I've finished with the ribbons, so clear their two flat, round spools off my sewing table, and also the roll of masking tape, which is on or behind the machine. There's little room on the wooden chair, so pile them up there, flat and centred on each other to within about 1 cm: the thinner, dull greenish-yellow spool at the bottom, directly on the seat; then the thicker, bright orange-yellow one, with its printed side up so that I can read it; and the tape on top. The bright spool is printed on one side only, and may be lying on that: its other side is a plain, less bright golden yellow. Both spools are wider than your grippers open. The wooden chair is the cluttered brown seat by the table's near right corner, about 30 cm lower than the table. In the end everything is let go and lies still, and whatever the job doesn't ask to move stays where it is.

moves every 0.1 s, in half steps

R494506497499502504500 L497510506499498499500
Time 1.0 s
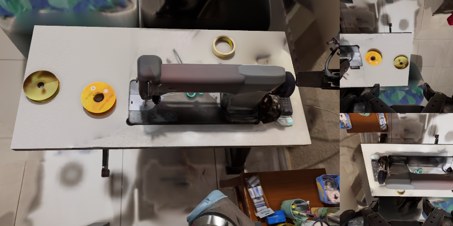C569 R582605314499588548400501497087 L411609308497589546400497498087

R488514495496504507500 L496520513
R474534487490512520500 L489548533493494499500
R459552480485518532500 L484572550490490496500
R436578469474528550500 L478596566486486495495
R417598463468536563500 L476614578483482495495
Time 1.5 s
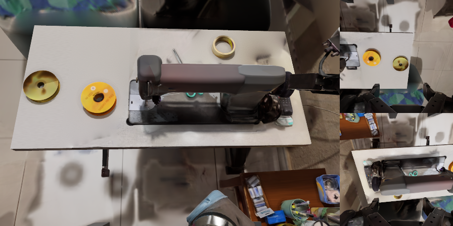C569 R578611312491590543401488504087 L409617313496591542400498494087

R394612456459544576500 L473624584481482494493
R377618451454548585500 L472630588481480494490
R361616451447552589500 L471632589480480493494
R351612450441552592500 L471634589480480493500
R342602452436554593495 L471634589480480493495
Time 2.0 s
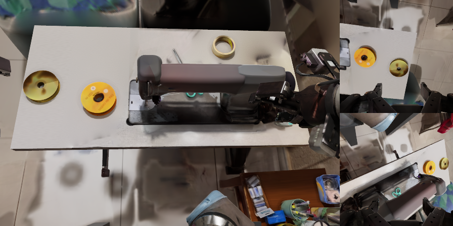C569 R560628305460588527419453535087 L405636326495594532401501484078

R336592455433552593495 L471636589480480493500
R329582459427552593494 L469634591481480494500
R328572464423550592490 L469632591481480494495
R324564468418548591500 L469634591481480494494
R323556473414548590500 L471634592481480494495
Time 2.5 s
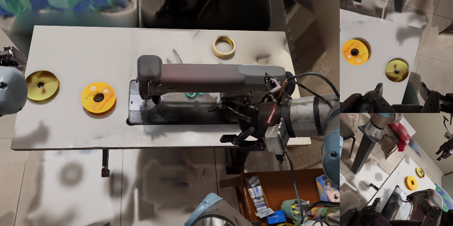C569 R534641299427567512460443572080 L400656340496597522403502474076

R323552475411546587500 L471634592481480494493
R323548478408544587500 L471634592481480494495
R323548481405542584500 L471634592480480493495
R325548482402540582500 L471634592480480493500
R328554479398540578500 L471632592480480493495
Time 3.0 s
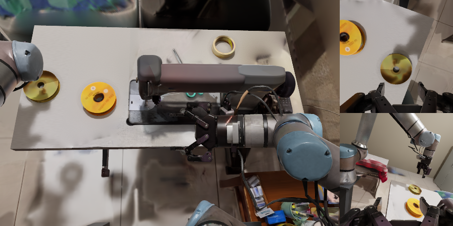C569 R507648296406532508500476597077 L396676354497599511407502464069

R330560476396538573500 L471632589481480494500
R334570472395538569495 L473620584483482495495
R340578466394538566495 L476610575484484497500
R348590457393540562493 L480586558487488496500
R357602450391542558490 L485566543490490496500
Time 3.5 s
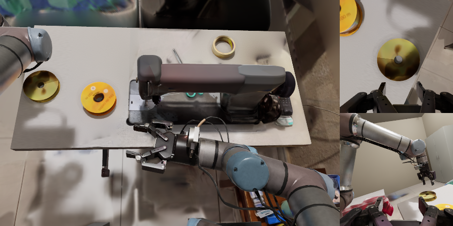C569 R482658292402502518518533593073 L392693366499600502410500456064

R374618440391546553494 L492542527494494497500
R389632435391550547495 L494526516
R414648437392558545493 L498514509
R435658441393564544500 L499508504
R455662460402570546494 L499504504
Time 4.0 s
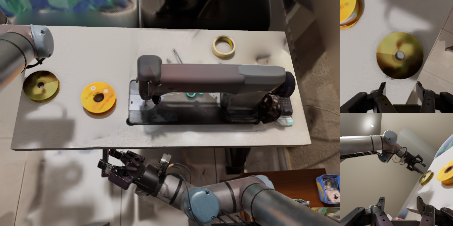C569 R465677285411495545523581554066 L392697368500600500411500454064

R470664476409576547494
R474654490420576550494
R473644500431576553495
R470626500443570551500
R469610499454562548500
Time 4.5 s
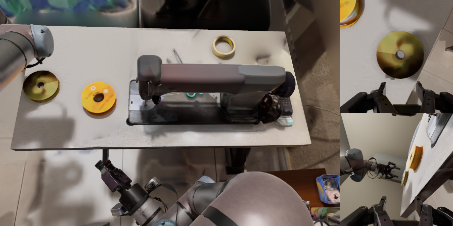C569 R460696284432500573514598513059 L391697369500600500411500454064

R473586494467550540500
R477562493478536531500
R487538494488522519500
R491522495493512510500
R497512497497506506500
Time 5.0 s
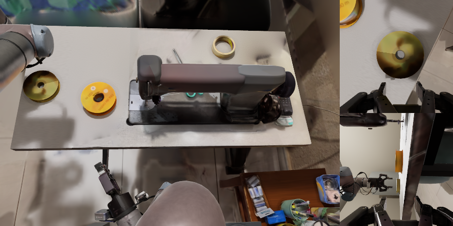C569 R457705284446500584501600500059 L391697369500600500411500454064

R499506499
hold
hold
hold
hold
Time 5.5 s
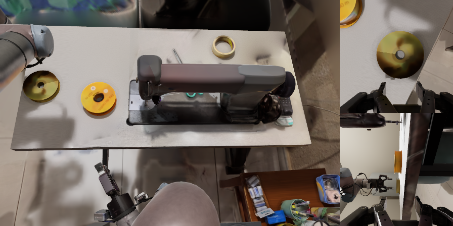C569 R457706283447500585499600500059 L391697369500600500411500454064

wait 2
L500510500
L499522501
L499544504
L497566506
L505570491497498500500
L511568475497494500500
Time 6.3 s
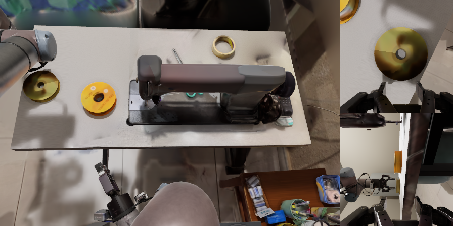C569 R457706283447499585499600500059 L391703369500600500411500454064

L523552448499486501500
L534534426500480500500
L542520409500476500500
L547508400500474500500
L553504397500474500500
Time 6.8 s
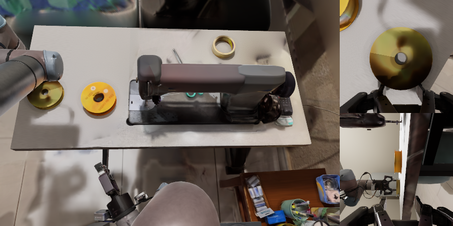C569 R457706283447500585499600500059 L396709358500600500416500445064

L557502395500474500500
L563500398500474500500
L565500397500476500500
L570500399500476500500
L573500401500478500500
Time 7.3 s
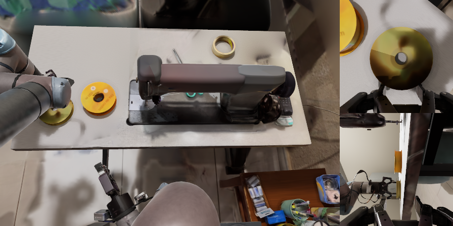C569 R457706283447500585500600500059 L406709342500600500424500435064

L577500402500478500500
L578500404500480500500
L581500406500482500500
L583500408501482499500
L584500409501484499500
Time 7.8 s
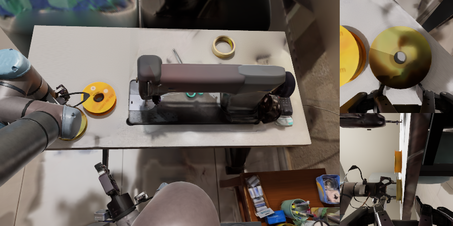C569 R457706283447500585500600500059 L418709328500600500431500427064

L587502409501484499500
L583502416500486500500
L581502422500488500500
L565500437500490500500
L551500452500492500500
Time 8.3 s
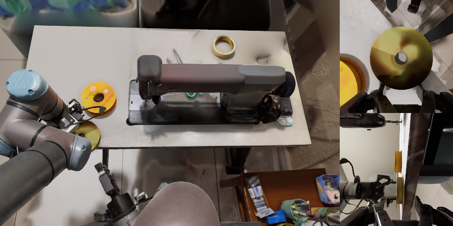C569 R457706283447500585500600500059 L430709315500600500437500423064

L532500470
L519500482
L511500491
L505500497
hold
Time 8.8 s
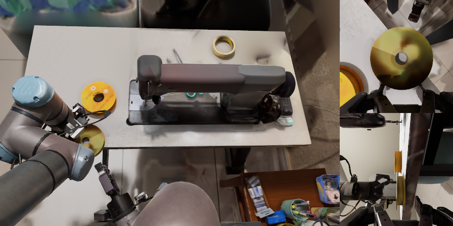C569 R457706283447500585499600500059 L433709312500600500438500421064

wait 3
R495500509 L490500508
R489500515 L481500515
R480502531500500500491 L465484527
R473502543500500500491 L452470538
R469502553500500500487 L442442547500502500500
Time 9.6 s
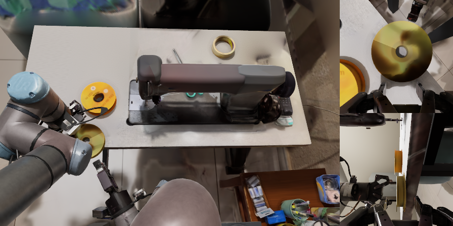C569 R455706286447499585499600500056 L430707315500600500438500421064

R466504558500500500487 L436420556
R470504551500500500492 L463424571500516500500
R474502544500500500494 L490436583500530500500
R482502529499500499460 L532458604500552500500
R490502518499500499460 L566480624500568500500
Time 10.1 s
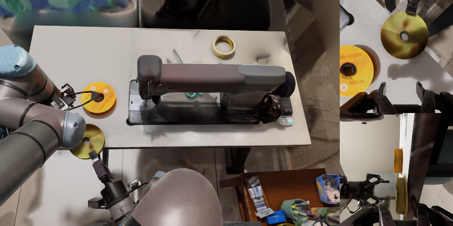C569 R451706293447500585499600500045 L426697327500600500430500429064

R493488510499500499460 L590492640499580501500
R496474504500500500460 L606500649499588501500
R497444503500500500467 L605504643499586501500
R497422503501500501476 L601506636500582500500
R499424501500500500476 L588506617500572500500
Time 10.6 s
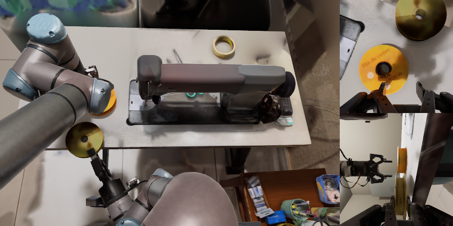C569 R450701294447500585500600500024 L441697348500600500406500465064

R500432500500500500476 L576506601500562500500
R500452500 L556504575500546500500
R501470499 L541504556500534500500
R501484499 L525502536500522500500
R500492500 L514502521499512501500
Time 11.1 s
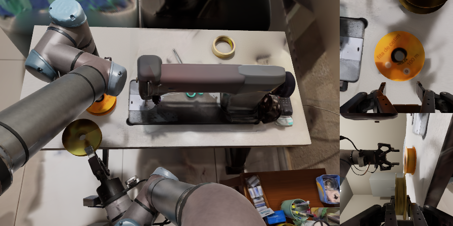C569 R450694294447500585500600500024 L449697359501600500401501488064

R500496500 L506502511499506501500
L503502505
hold
hold
hold
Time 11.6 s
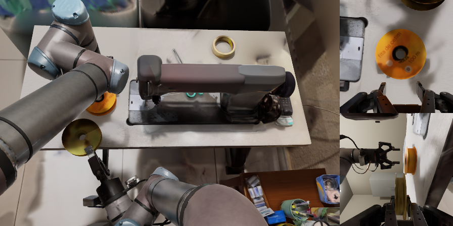C569 R450694294447500585500600500024 L450697360500600500401500489064

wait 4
R494496495497498500490
R487494488494496500490
R464482471483490501490
R442470453474482499490
R436454421456478495490
R436438394439474491490
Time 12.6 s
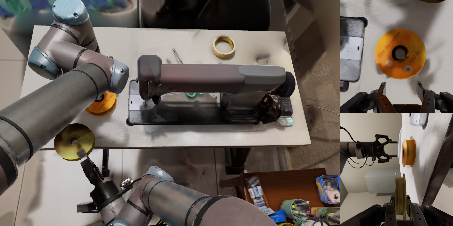C569 R445691289442509581501599489024 L450698360500600500401500490064

R488434376421482483490
R541434365409490475490
R610450381410508468490
R663468396413522462490
R704488423421536459490
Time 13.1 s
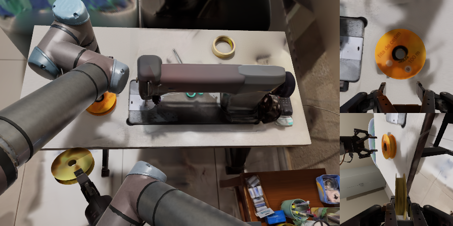C569 R451684272444549567513585449024 L450698360500600500401500490064

R728504447430544458490
R738520469441552458490
R740532484448556459490
R742546491454560459490
R741554499460564458490
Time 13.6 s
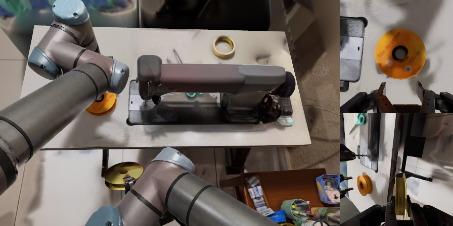C569 R486687268474578558512562422024 L450698360500600500401500489064

R738560502462566458490
R737566503464568459490
R735572502467570462490
R732578499468572463490
R729584494471574466490
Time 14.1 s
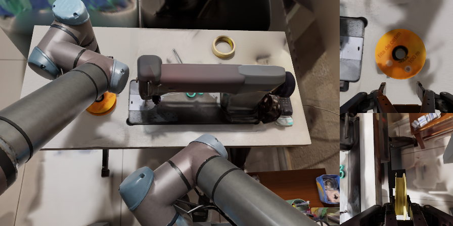C569 R522697269510589545493546412024 L450698360500600500401500489064

R726590491473576467490
R722596487476580470490
R719602484477582474490
R713612484483584477490
R709618483488584481490
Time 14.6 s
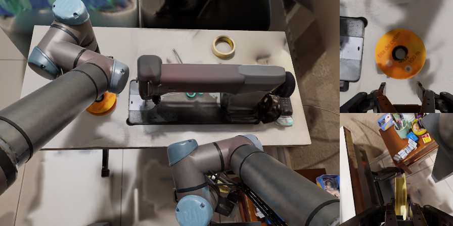C569 R556712269539589524462539416024 L450698360500600500401500489064

R705624491496584483490
R701630495503582484490
R701630506513578485490
R702632515520574483490
R708628523526568480490
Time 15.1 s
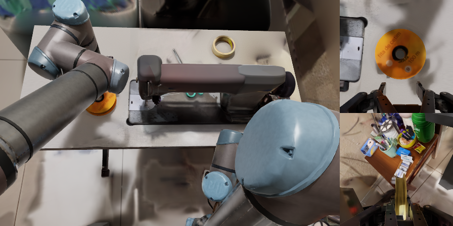C569 R586732270552585508434546440024 L450698360500600500401500489064

R711622528529564477490
R718614529533558473490
R725606531534554468490
R731596527534546466490
R733588522533542463490
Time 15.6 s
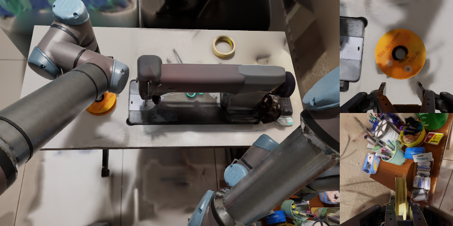C569 R619749275565576504428563470024 L450698360500600500401500489064

R730574513530536460490
R726564506529534459490
R708550499525528460490
R691540494522524461490
R661530491518518465490
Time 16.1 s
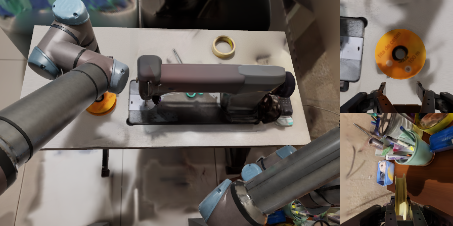C569 R651758277580560502440580492024 L450698360500600500401500489064

R637524488515516471490
R603516490512512478490
R575512492509508484490
R548508495504504490490
R527506497503502494490
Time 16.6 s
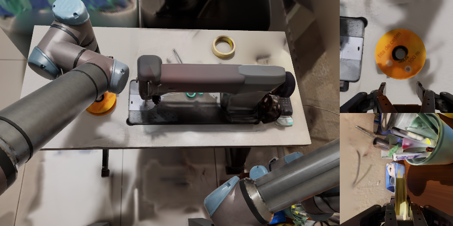C569 R666760276586551500449586500024 L450698360500600500401500489064

R514504499
R507502498
hold
hold
hold
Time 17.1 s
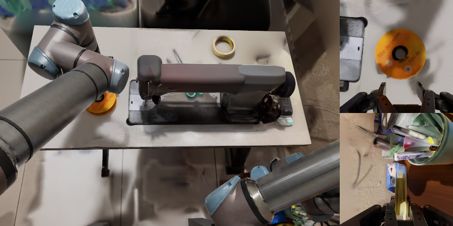C569 R668760275587550500450587501024 L450698360500600500401500489064

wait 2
R503512497
R504522493
R509540487500504500490
R513556482
R512558484
R511554488
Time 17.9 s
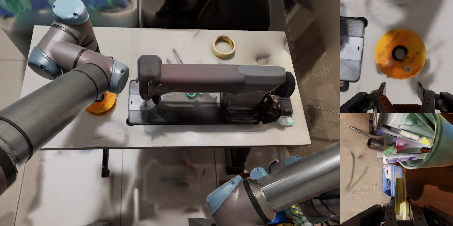C569 R669766274587550499450587501024 L450698360500600500401500489064

R507546493
R504538496
R501526499
R501518499
R500510500
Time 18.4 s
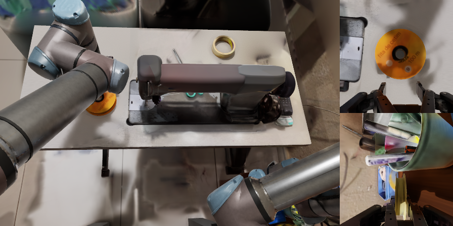C569 R670772273587550499450587501024 L450698360500600500401500489064

R500504500
hold
hold
hold
R500500500500500500515
R500500500500500500515
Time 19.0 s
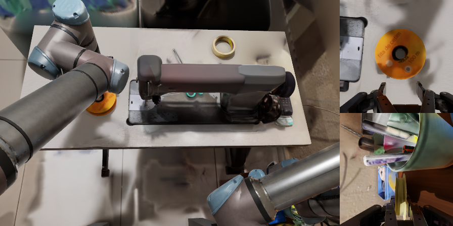C569 R670772273587550499450587501024 L450698360500600500401500489064

R500500500500500500515
R500500500500500500515
R500500500500500500514
hold
hold
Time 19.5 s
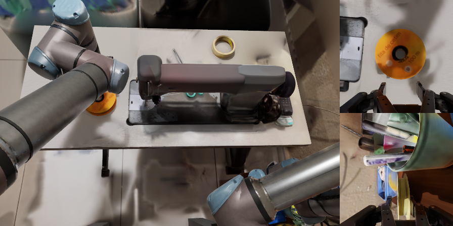C569 R670772273587550499450587501038 L450698360500600500401500489064

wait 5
R500508500
R500518500
R500530500
R500540500
R493540499
R486538501
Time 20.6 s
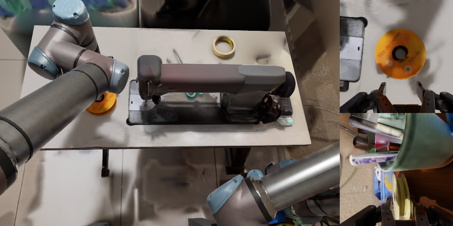C569 R670777273587550499450587501038 L450698360500600500401500489064

R473526500
R462516501
R453504501
R449496500
R446482500
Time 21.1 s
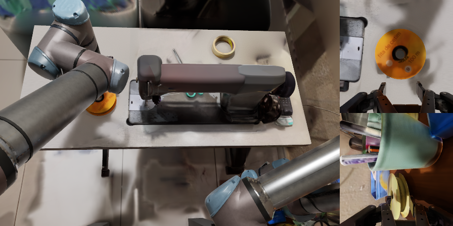C569 R664779273587550499450587501038 L450698360500600500401500489064

R446470500
R453466501
R463466502
R475474501
R484484499
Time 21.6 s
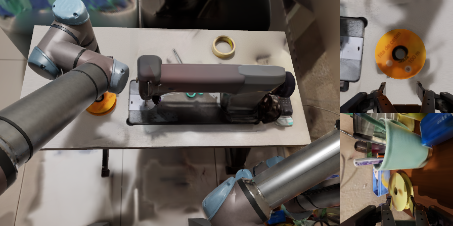C569 R658775273587550499450587501038 L450698360500600500401500489064

R490490499
R496494499
R497496500
hold
hold
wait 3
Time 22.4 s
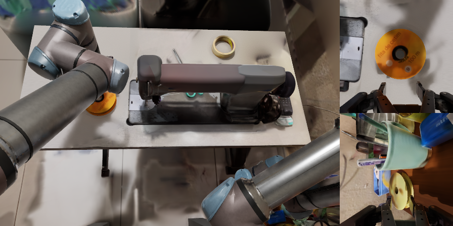C569 R657774273587550499450587501038 L450698360500600500401500489064

hold
R496492496497500503500 L500512500
R490486491493500507500 L500524500
R476462479487498518500 L500548503
R464442468480498528500 L501570501
R434410460474494541500 L502568480
R407386454467490551500 L505562459
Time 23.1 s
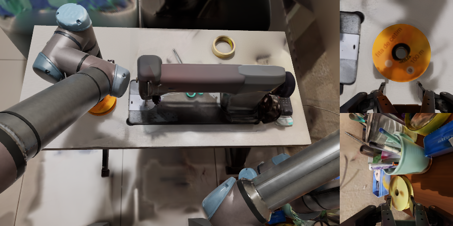C569 R653767270581559495441581495038 L450704360500600500401500489064

R373364459465482554500 L506544430
R348348463463476556500 L509528409
R327340474465468554506 L510514396
R314338483466462550506 L511504389
R306338495468454541507 L512502385
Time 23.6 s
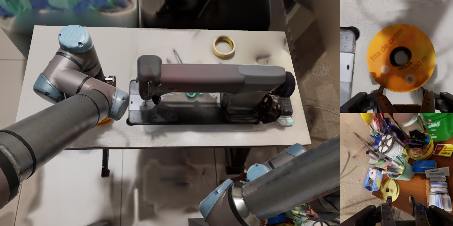C569 R630745266562578492424558472040 L451709347500600500401500489064

R301342504471446536507 L512500385
R300346513476436527505 L512500382
R300352522480428519500 L512498382
R301362533486420509505 L511498386
R303372543495412503500 L511498389
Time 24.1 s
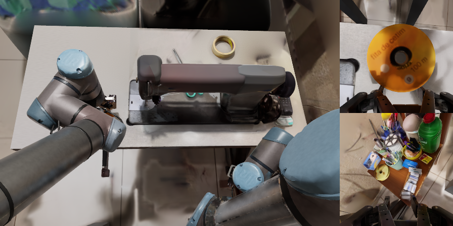C569 R600722269553585502432543441047 L453709329500600500401500489064

R303386554503408497500 L509500409
R302398561512404495500 L507500426
R300414570522402493500 L506500452
R293426575529402494500 L503500470
R286440574537406498505 L501500484
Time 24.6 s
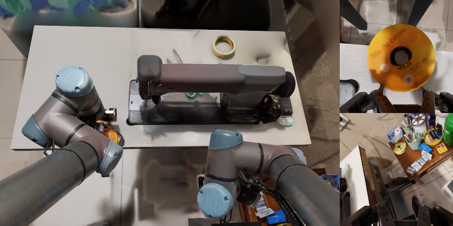C569 R571707279547582533469550419050 L454709319500600500401500489064

R279450570541408502505 L501500493
R270462562544414508506 L501500496
R262470552546416512506
R256478538545420516500
R252486527544424520500
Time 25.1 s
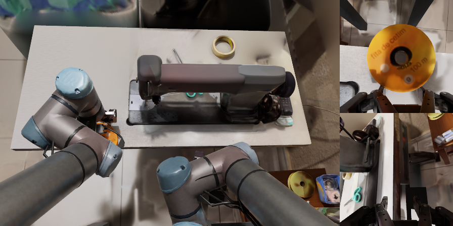C569 R537701288521572566503567426055 L454709318500600500401500489064

R249494513545428525500
R248498502545430527500
R247504488546432530500
R249510476547434534500
R260516467549438536506
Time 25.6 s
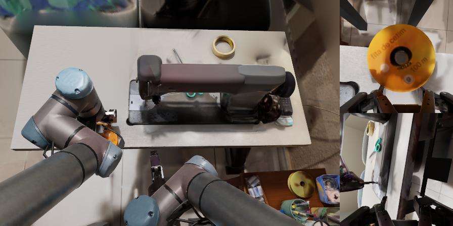C569 R499701289484554583515584448056 L454709318500600500401500489064

R270520460552440538506
R302522460554446538508
R331522464557452538508
R383516475561462534505
R427508485561472531500
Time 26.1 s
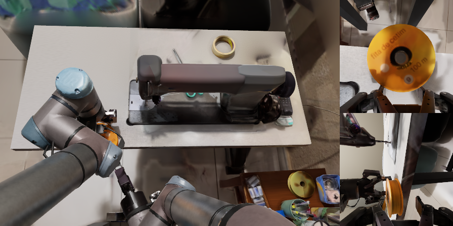C569 R470705284453523585508597478063 L454709318500600500401500489064

R464502495552482523500
R490498499542490516500
R501496501529496510500
R503498503517498505500
R503500503509500502500
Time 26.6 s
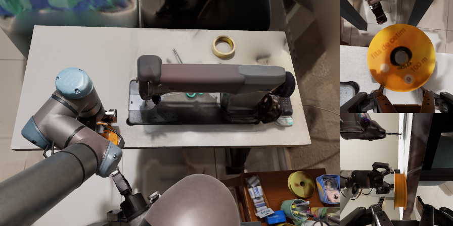C569 R467705284447501585500600499065 L454709318500600500401500489064

hold
hold
hold
hold
hold
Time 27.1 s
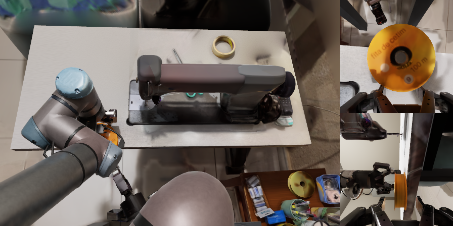C569 R468705284447500585499600500065 L454709318500600500401500489064

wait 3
R496500507 L499500510
R491500513 L498500520
R483500528500500500494 L495490539
R474498541500500500494 L494482554
R470498551500500500491 L492456571
R467498554501500501491 L490434585
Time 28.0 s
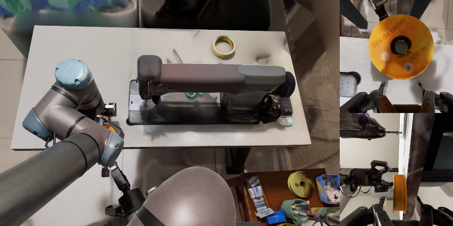C569 R465705288447500585500600500060 L454706325500600500401500489064

R471498550501500501493 L489416595
R477498541501500501495 L488404600
R483500528500500500460 L489410593
R490500518500500500460 L490418583
R493486510500500500460 L492436563
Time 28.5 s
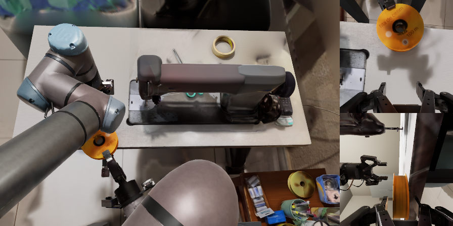C569 R462705294447500585500600500048 L452694339500600500401500489064

R496472504500500500460 L494452546
R497444503500500500460 L496468529
R499420501500500500467 L498482517
R500422500500500500467 L498490509
R500430500500500500467 L499496504
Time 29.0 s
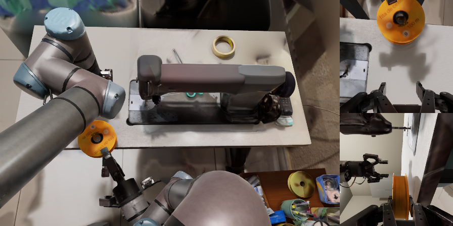C569 R462698294447500585500600500033 L452689343500600500401500489064

R500450500
R500468500
R500482500
R500490500
R500494500
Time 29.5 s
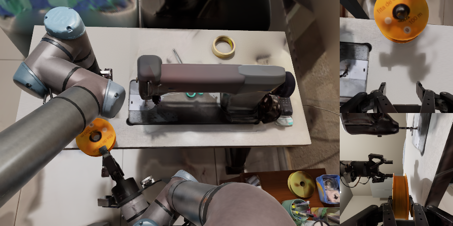C569 R462693294447500585500600500033 L452689343500600500401500489064

R500496500
hold
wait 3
R491500495497498500490
R484498491494496500490
R460492475483488501490
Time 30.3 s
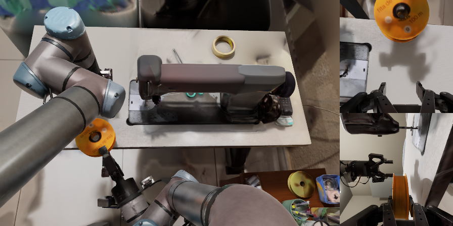C569 R461693294447501585500600499033 L452689343500600500401500489064

R437486462475482501490
R421474432456478498490
R412464407440474495490
R453456382420482487490
R497450363407490478490
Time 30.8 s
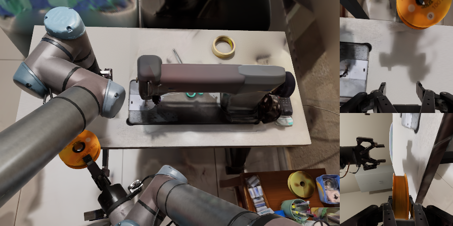C569 R451689284438522576504597475033 L452689343500600500401500489064

R570460372406506470490
R630470385407522462490
R681486407416536459490
R713500428424546456490
R730514454435554455490
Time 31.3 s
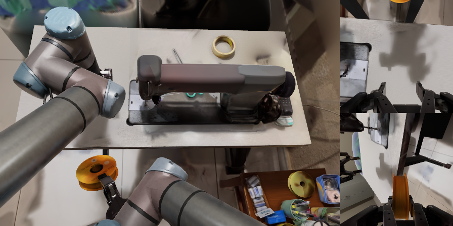C569 R469687269454563562514574434033 L452689343500600500401500489064

R735524472444558455490
R734534488454562456490
R735544493458564457490
R734552498462566458490
R731556500465568458490
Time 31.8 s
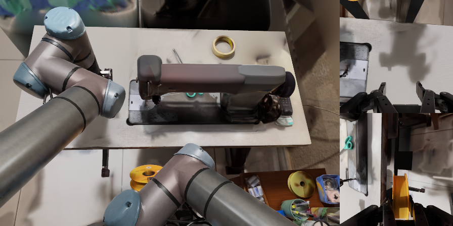C569 R504693267489584553504553415033 L452689343500600500401500489064

R728564498468570461490
R726568496470572462490
R722576492471574463490
R719582490473576467490
R716590487476578470490
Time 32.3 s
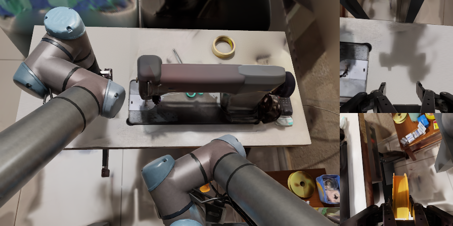C569 R538703267524590536479541411033 L452689343500600500401500489064

R713596484479580473490
R707604485485582478490
R705610485489584479490
R699616494499584483490
R698620501506582484490
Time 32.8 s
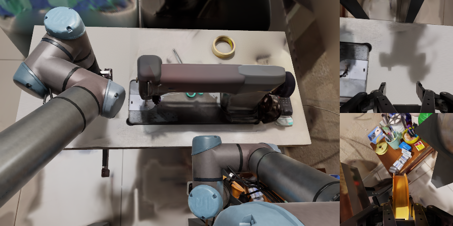C569 R569719267545588515448540424033 L452689343500600500401500489064

R699622512515578484490
R701620519520574481490
R707616527526568477490
R710610533530564476490
R717600534533556473490
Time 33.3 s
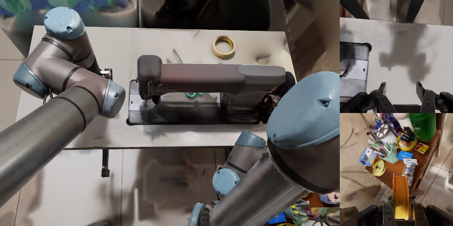C569 R599737271557582505429553454033 L452689343500600500401500489064

R724592535534552468490
R728580530535546464490
R732570526532540461490
R729558518530536460490
R722548511529532459490
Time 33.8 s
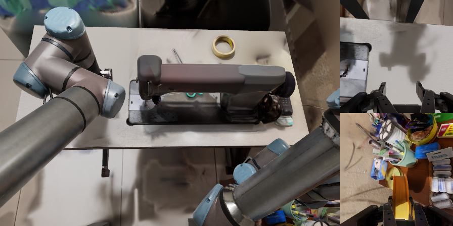C569 R633749276572569503432571481033 L452689343500600500401500489064

R704536503525526460490
R685528497521522462490
R657520493517518467490
R633514493514514472490
R600510493510510480490
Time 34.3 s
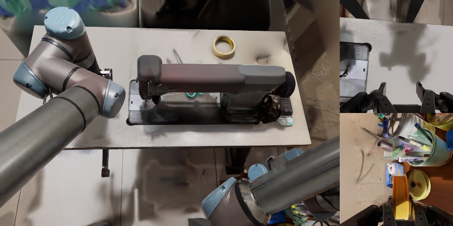C569 R660753276584554501446584497033 L452689343500600500401500489064

R573508496508508485490
R547506496504504490490
R527504497503504494490
R514502499
R507502501
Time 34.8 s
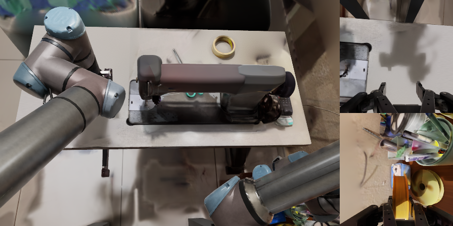C569 R667754275587550500450587500033 L452689343500600500401500489064

hold
hold
hold
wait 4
R503510494
R504520490
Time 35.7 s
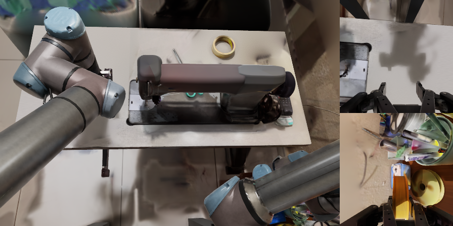C569 R667754275587550499450587501033 L452689343500600500401500489064

R509536484
R512550478500502500490
R512554481
R509552484
R507544490
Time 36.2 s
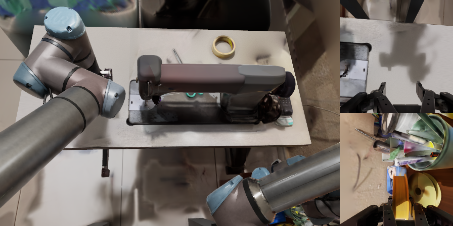C569 R668761273587550499450587501033 L452689343500600500401500489064

R504538496
R503526497
R501516499
R501508499
hold
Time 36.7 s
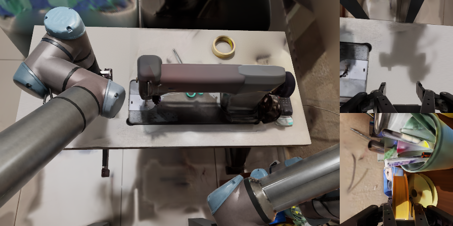C569 R669765272587550499450587501033 L452689343500600500401500489064

hold
hold
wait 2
R500500500500500500516
R499500501500500500516
R499500501500500500516
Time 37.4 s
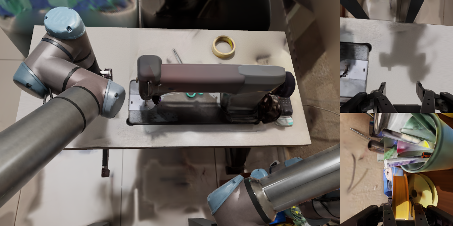C569 R669765272587550499450587501033 L452689343500600500401500489064

R499500501500500500516
R500500500500500500514
hold
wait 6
R500510500
R499518501
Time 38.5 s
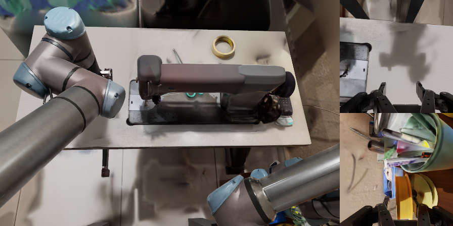C569 R669765272587550499450587501048 L452689343500600500401500489064

R499532501
R500542500
R496546502
R493548502
R480536501
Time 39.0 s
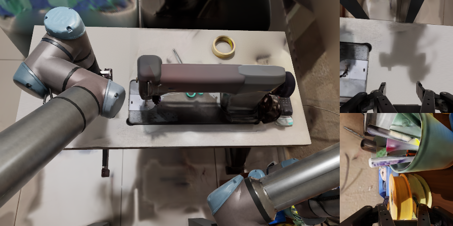C569 R668771272587550499450587501048 L452689343500600500401500489064

R469524502
R458510502
R450500501
R445484502
R443470500
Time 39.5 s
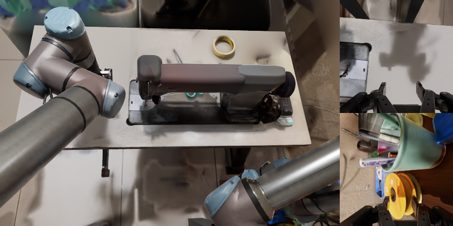C569 R662773273587550499450587501048 L452689343500600500401500489064

R452466500
R462464501
R475474501
R483484501
R492490500
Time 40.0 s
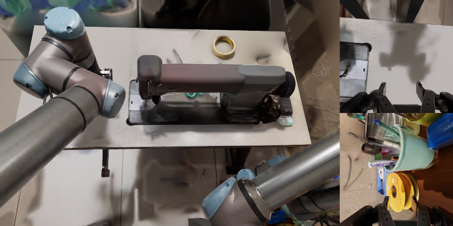C569 R657769273587550499450587501048 L452689343500600500401500489064

R494494500
R497496500
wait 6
R507492498503502503500
R511484497507504504500
R526460492516506509500
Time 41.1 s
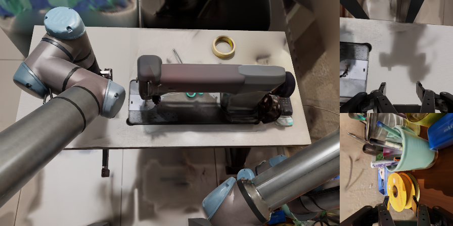C569 R657767273586551499450586503048 L452689343500600500401500489064

R539436487525508514500
R556402486542514525500
R567374485554518533500
R576346499569522540500
R578328511577524545500
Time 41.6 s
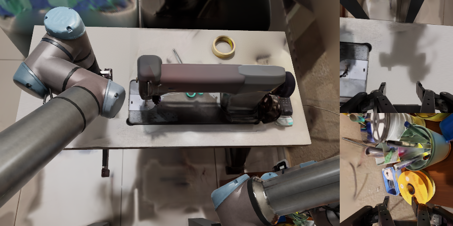C569 R666752271579561505440576525048 L452689343500600500401500489064

R580314540578524548500
R581304562575522548500
R576298592565518548500
R567294614556514545500
R551294637545508543500
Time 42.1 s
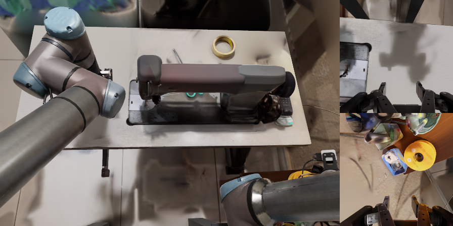C569 R678724282563574523429544554048 L452689343500600500401500489064

R535296655535504542500
R515300672526498540500
R498306681519496539500
R475314690512492535500
R455322696507490531500
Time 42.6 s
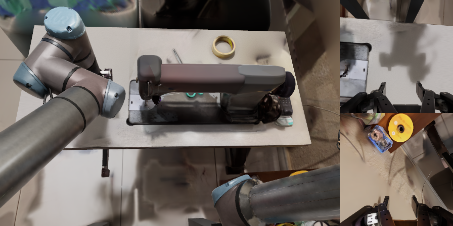C569 R680695307547582534422521558048 L452689343500600500401500489064

R431334699500486527500
R414346700497484524500
R393360700493482523500
R376370698490480520500
R357386695488478516500
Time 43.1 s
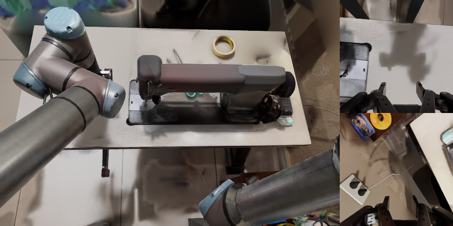C569 R667672337533587536415511551048 L452689343500600500401500489064

R343398690487476515500
R327414683486474512500
R314428677485472511500
R301450668486470509500
R292466660486468506500
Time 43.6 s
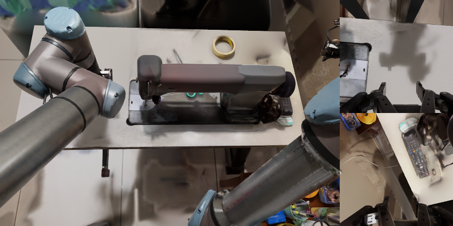C569 R641660365522592533408508538048 L452689343500600500401500489064

R283488649486466506500
R277506641486464504500
R272528628488464505500
R268546620488462505500
R269570607488462505500
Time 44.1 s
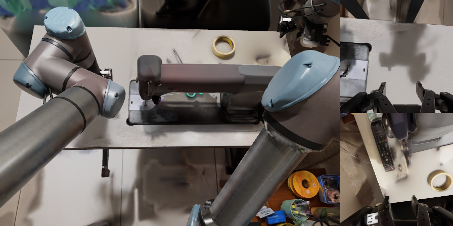C569 R608661386514594530402508520048 L452689343500600500401500489064

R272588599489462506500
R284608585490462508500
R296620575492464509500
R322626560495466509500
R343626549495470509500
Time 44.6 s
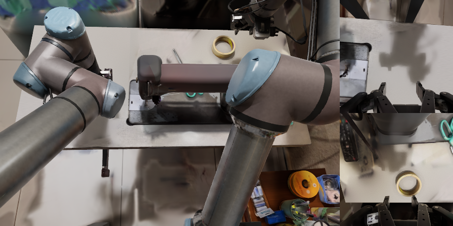C569 R576676398505596527400505501048 L452689343500600500401500489064

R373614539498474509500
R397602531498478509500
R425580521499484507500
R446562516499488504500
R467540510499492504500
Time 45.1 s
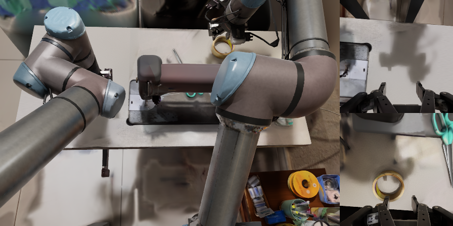C569 R562690403498596526400501490048 L452689343500600500401500489064

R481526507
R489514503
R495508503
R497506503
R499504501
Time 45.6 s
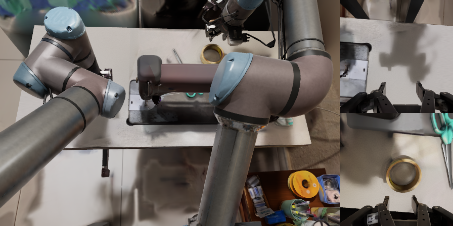C569 R560692403497597526401500489048 L452689343500600500401500489064

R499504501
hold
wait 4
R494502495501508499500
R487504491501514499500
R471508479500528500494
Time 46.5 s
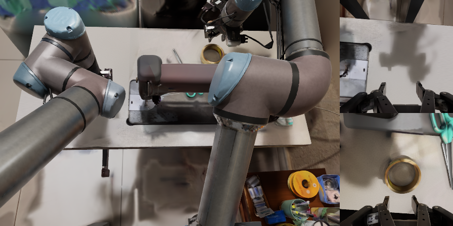C569 R559693403497597526400500491048 L452689343500600500401500489064

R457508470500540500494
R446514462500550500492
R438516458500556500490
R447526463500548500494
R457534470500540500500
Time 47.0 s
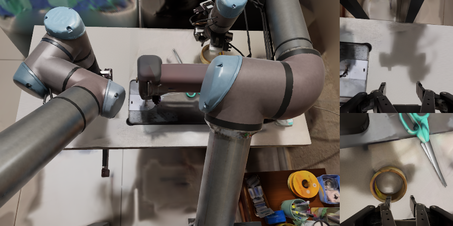C569 R551696398504597525401500515040 L452689343500600500401500489064

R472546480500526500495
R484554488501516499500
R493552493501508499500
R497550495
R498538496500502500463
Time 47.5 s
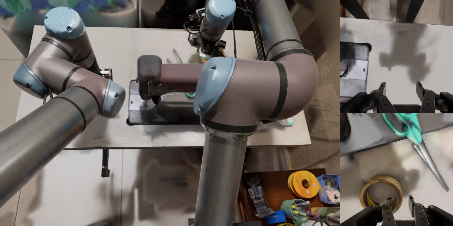C569 R549703396506596526403500523036 L452689343500600500401500489064

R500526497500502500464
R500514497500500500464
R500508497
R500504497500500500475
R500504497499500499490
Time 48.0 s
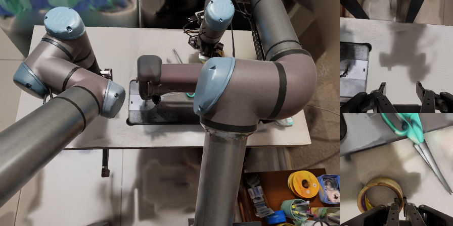C569 R549705396506596526403500523010 L452689343500600500401500489064

R501502499499500499490
R501502499497500500490
hold
hold
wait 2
R500490497
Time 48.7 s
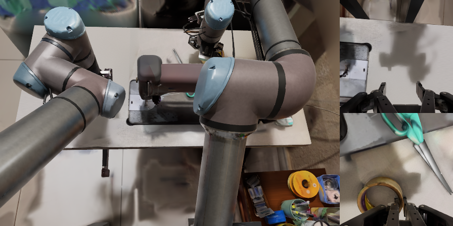C569 R548705396506597525403500523010 L452689343500600500401500489064

R501476496
R501448493
R501422493
R501418493
R503426494
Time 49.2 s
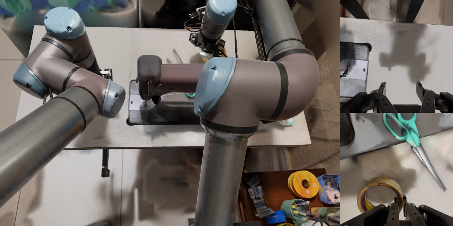C569 R548698395506597524403500523010 L452689343500600500401500489064

R501446496
R501464499
R503476500
R501484501
R501490501
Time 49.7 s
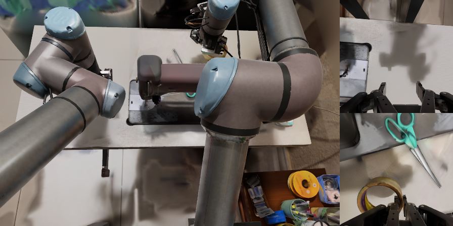C569 R548694394506597524403500523010 L452689343500600500401500489064

R501492501
R501492501
R501494501
hold
hold
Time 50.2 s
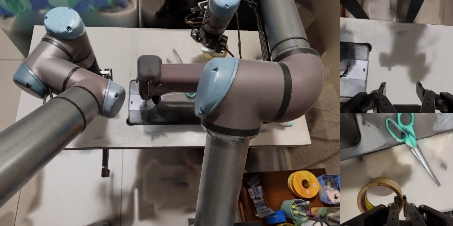C569 R549693395506597525403500523010 L452689343500600500401500489064

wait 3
R506496505501502501490
R512490514503504503490
R533470532506512505490
R554452548509518508490
R591428560513528512490
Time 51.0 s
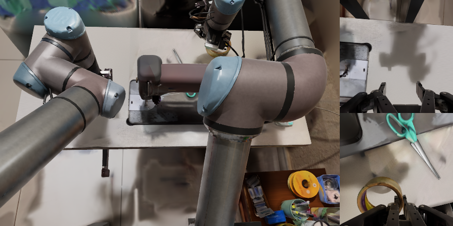C569 R552689398505596527404498527010 L452689343500600500401500489064

R624410566516534512490
R666394552518540513490
R693386536519542512490
R719390508516544509490
R731390485516544506490
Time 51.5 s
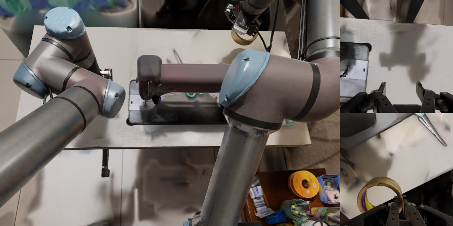C569 R577674405506594534411489545010 L452689343500600500401500489064

R740404458514544502490
R743418436513542501490
R742440408510542498490
R738456388507540498490
R731478366504540496490
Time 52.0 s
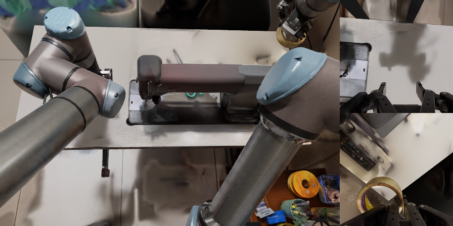C569 R613662395514591538423485563010 L452689343500600500401500489064

R721496349501540496490
R708518332500540494490
R697536320497540495490
R678560308497538495490
R665576299494538495490
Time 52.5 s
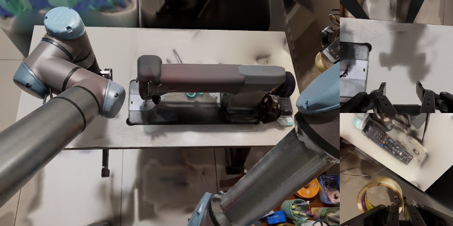C569 R645664370524591534438487577010 L452689343500600500401500489064

R643598293493536496490
R629614288491536498490
R611632287490534499490
R596644288490534499490
R580658292489534501490
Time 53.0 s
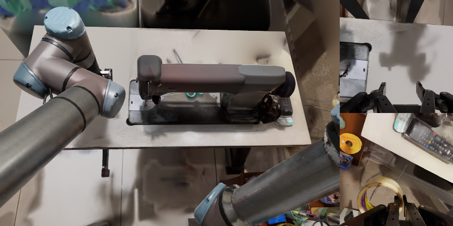C569 R665682339531592525453492588010 L452689343500600500401500489064

R566670295489534501490
R553682303489534503490
R542692309488532505490
R532706321488532508490
R522718329489532509490
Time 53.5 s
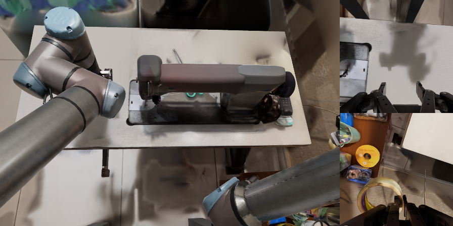C569 R674709310533593514469496595010 L452689343500600500401500489064

R514720346491530510490
R508722359491528510490
R504708382492524512490
R499696400493522510490
R496668421496518510490
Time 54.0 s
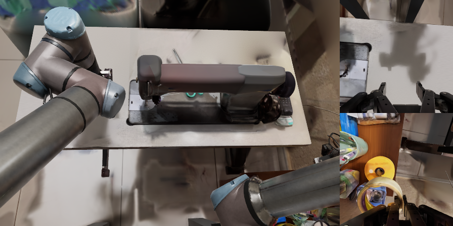C569 R676740291529595506482499598010 L452689343500600500401500489064

R494644438496516510490
R493610454496512507490
R494582468497508506490
R495554479497506503490
R498532487
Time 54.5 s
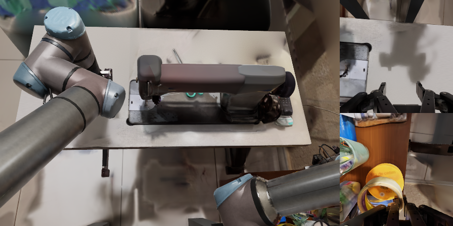C569 R675756284526596503488500599010 L452689343500600500401500489064

R498520493
R498512496
R497508497
R499506499
R499504499
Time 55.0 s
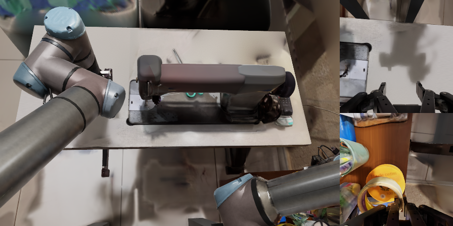C569 R675757283526596502489501599010 L452689343500600500401500489064

hold
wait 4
R501510501
R504524501
R507544501
R510562501
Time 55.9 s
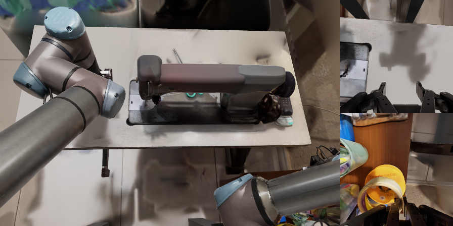C569 R676760283526597502489501599010 L452689343500600500401500489064

R508562500
R506558500
R503546500
R503538500
R501526501
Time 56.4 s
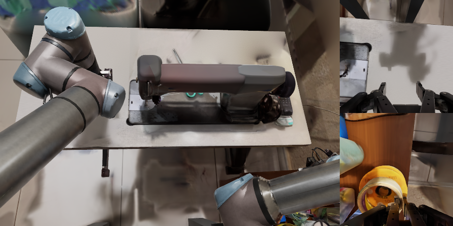C569 R676768283526597502489501599010 L452689343500600500401500489064

R500516500
R500510500
R500504500
hold
hold
hold
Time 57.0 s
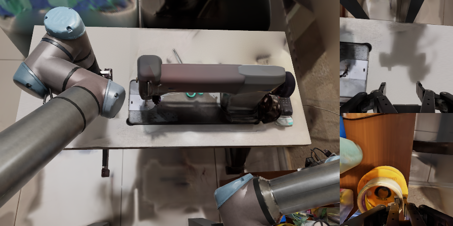C569 R677770283526597502489501599010 L452689343500600500401500489064

R500500500501498501525
R500500500501500501525
R500500500500500500525
R500500500500500500525
R500500500500500500518
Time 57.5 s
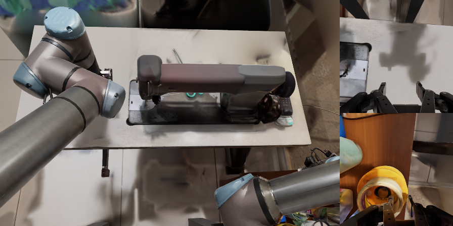C569 R677770283526597503489500599033 L452689343500600500401500489064

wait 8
R500490500
R500480500
R500456500
R499432499
R500412494500500500512
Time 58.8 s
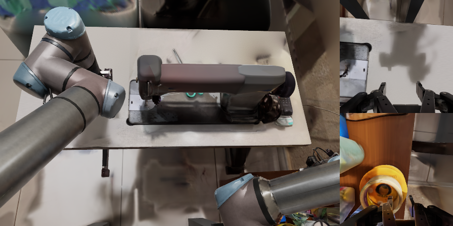C569 R677766283526597503489500599035 L452689343500600500401500489064

R498398490500500500512
R499398486500500500522
R499400486500500500522
R499420486500500500517
R499436489500500500513
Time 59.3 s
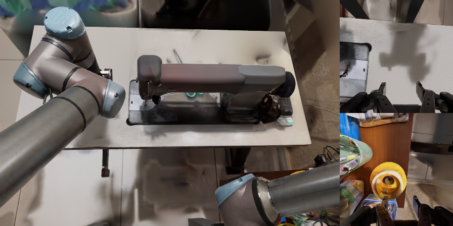C569 R677752282526597503489500599055 L452689343500600500401500489064

R498458493500500500506
R498474496
R500486497
R499492499
R499494499
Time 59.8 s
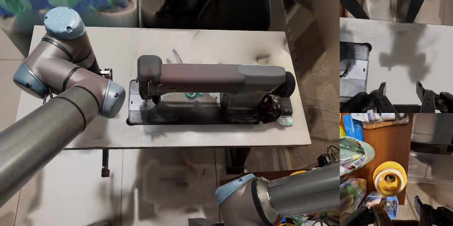C569 R677748281526597503489500599059 L452689343500600500401500489064

hold
hold
hold
hold
hold
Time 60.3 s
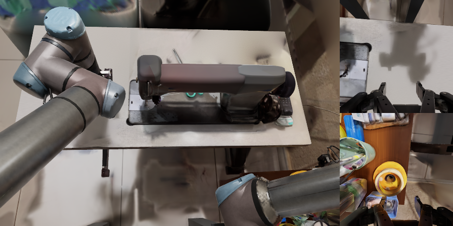C569 R676747281526597503489500599059 L452689343500600500401500489064

hold
hold
hold
hold
hold
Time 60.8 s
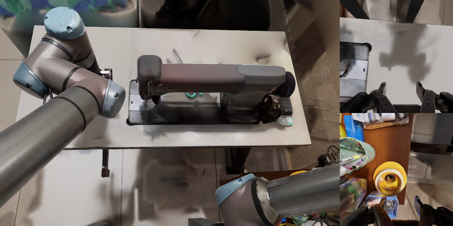C569 R676747281526597503489500599059 L452689343500600500401500489064

hold
hold
hold
hold
hold
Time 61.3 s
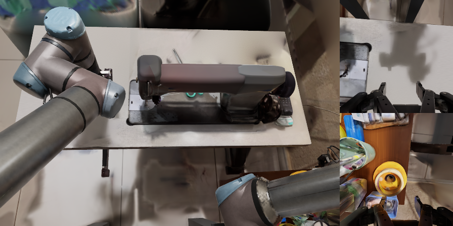C569 R676747281526597503489500599059 L452689343500600500401500489064

done
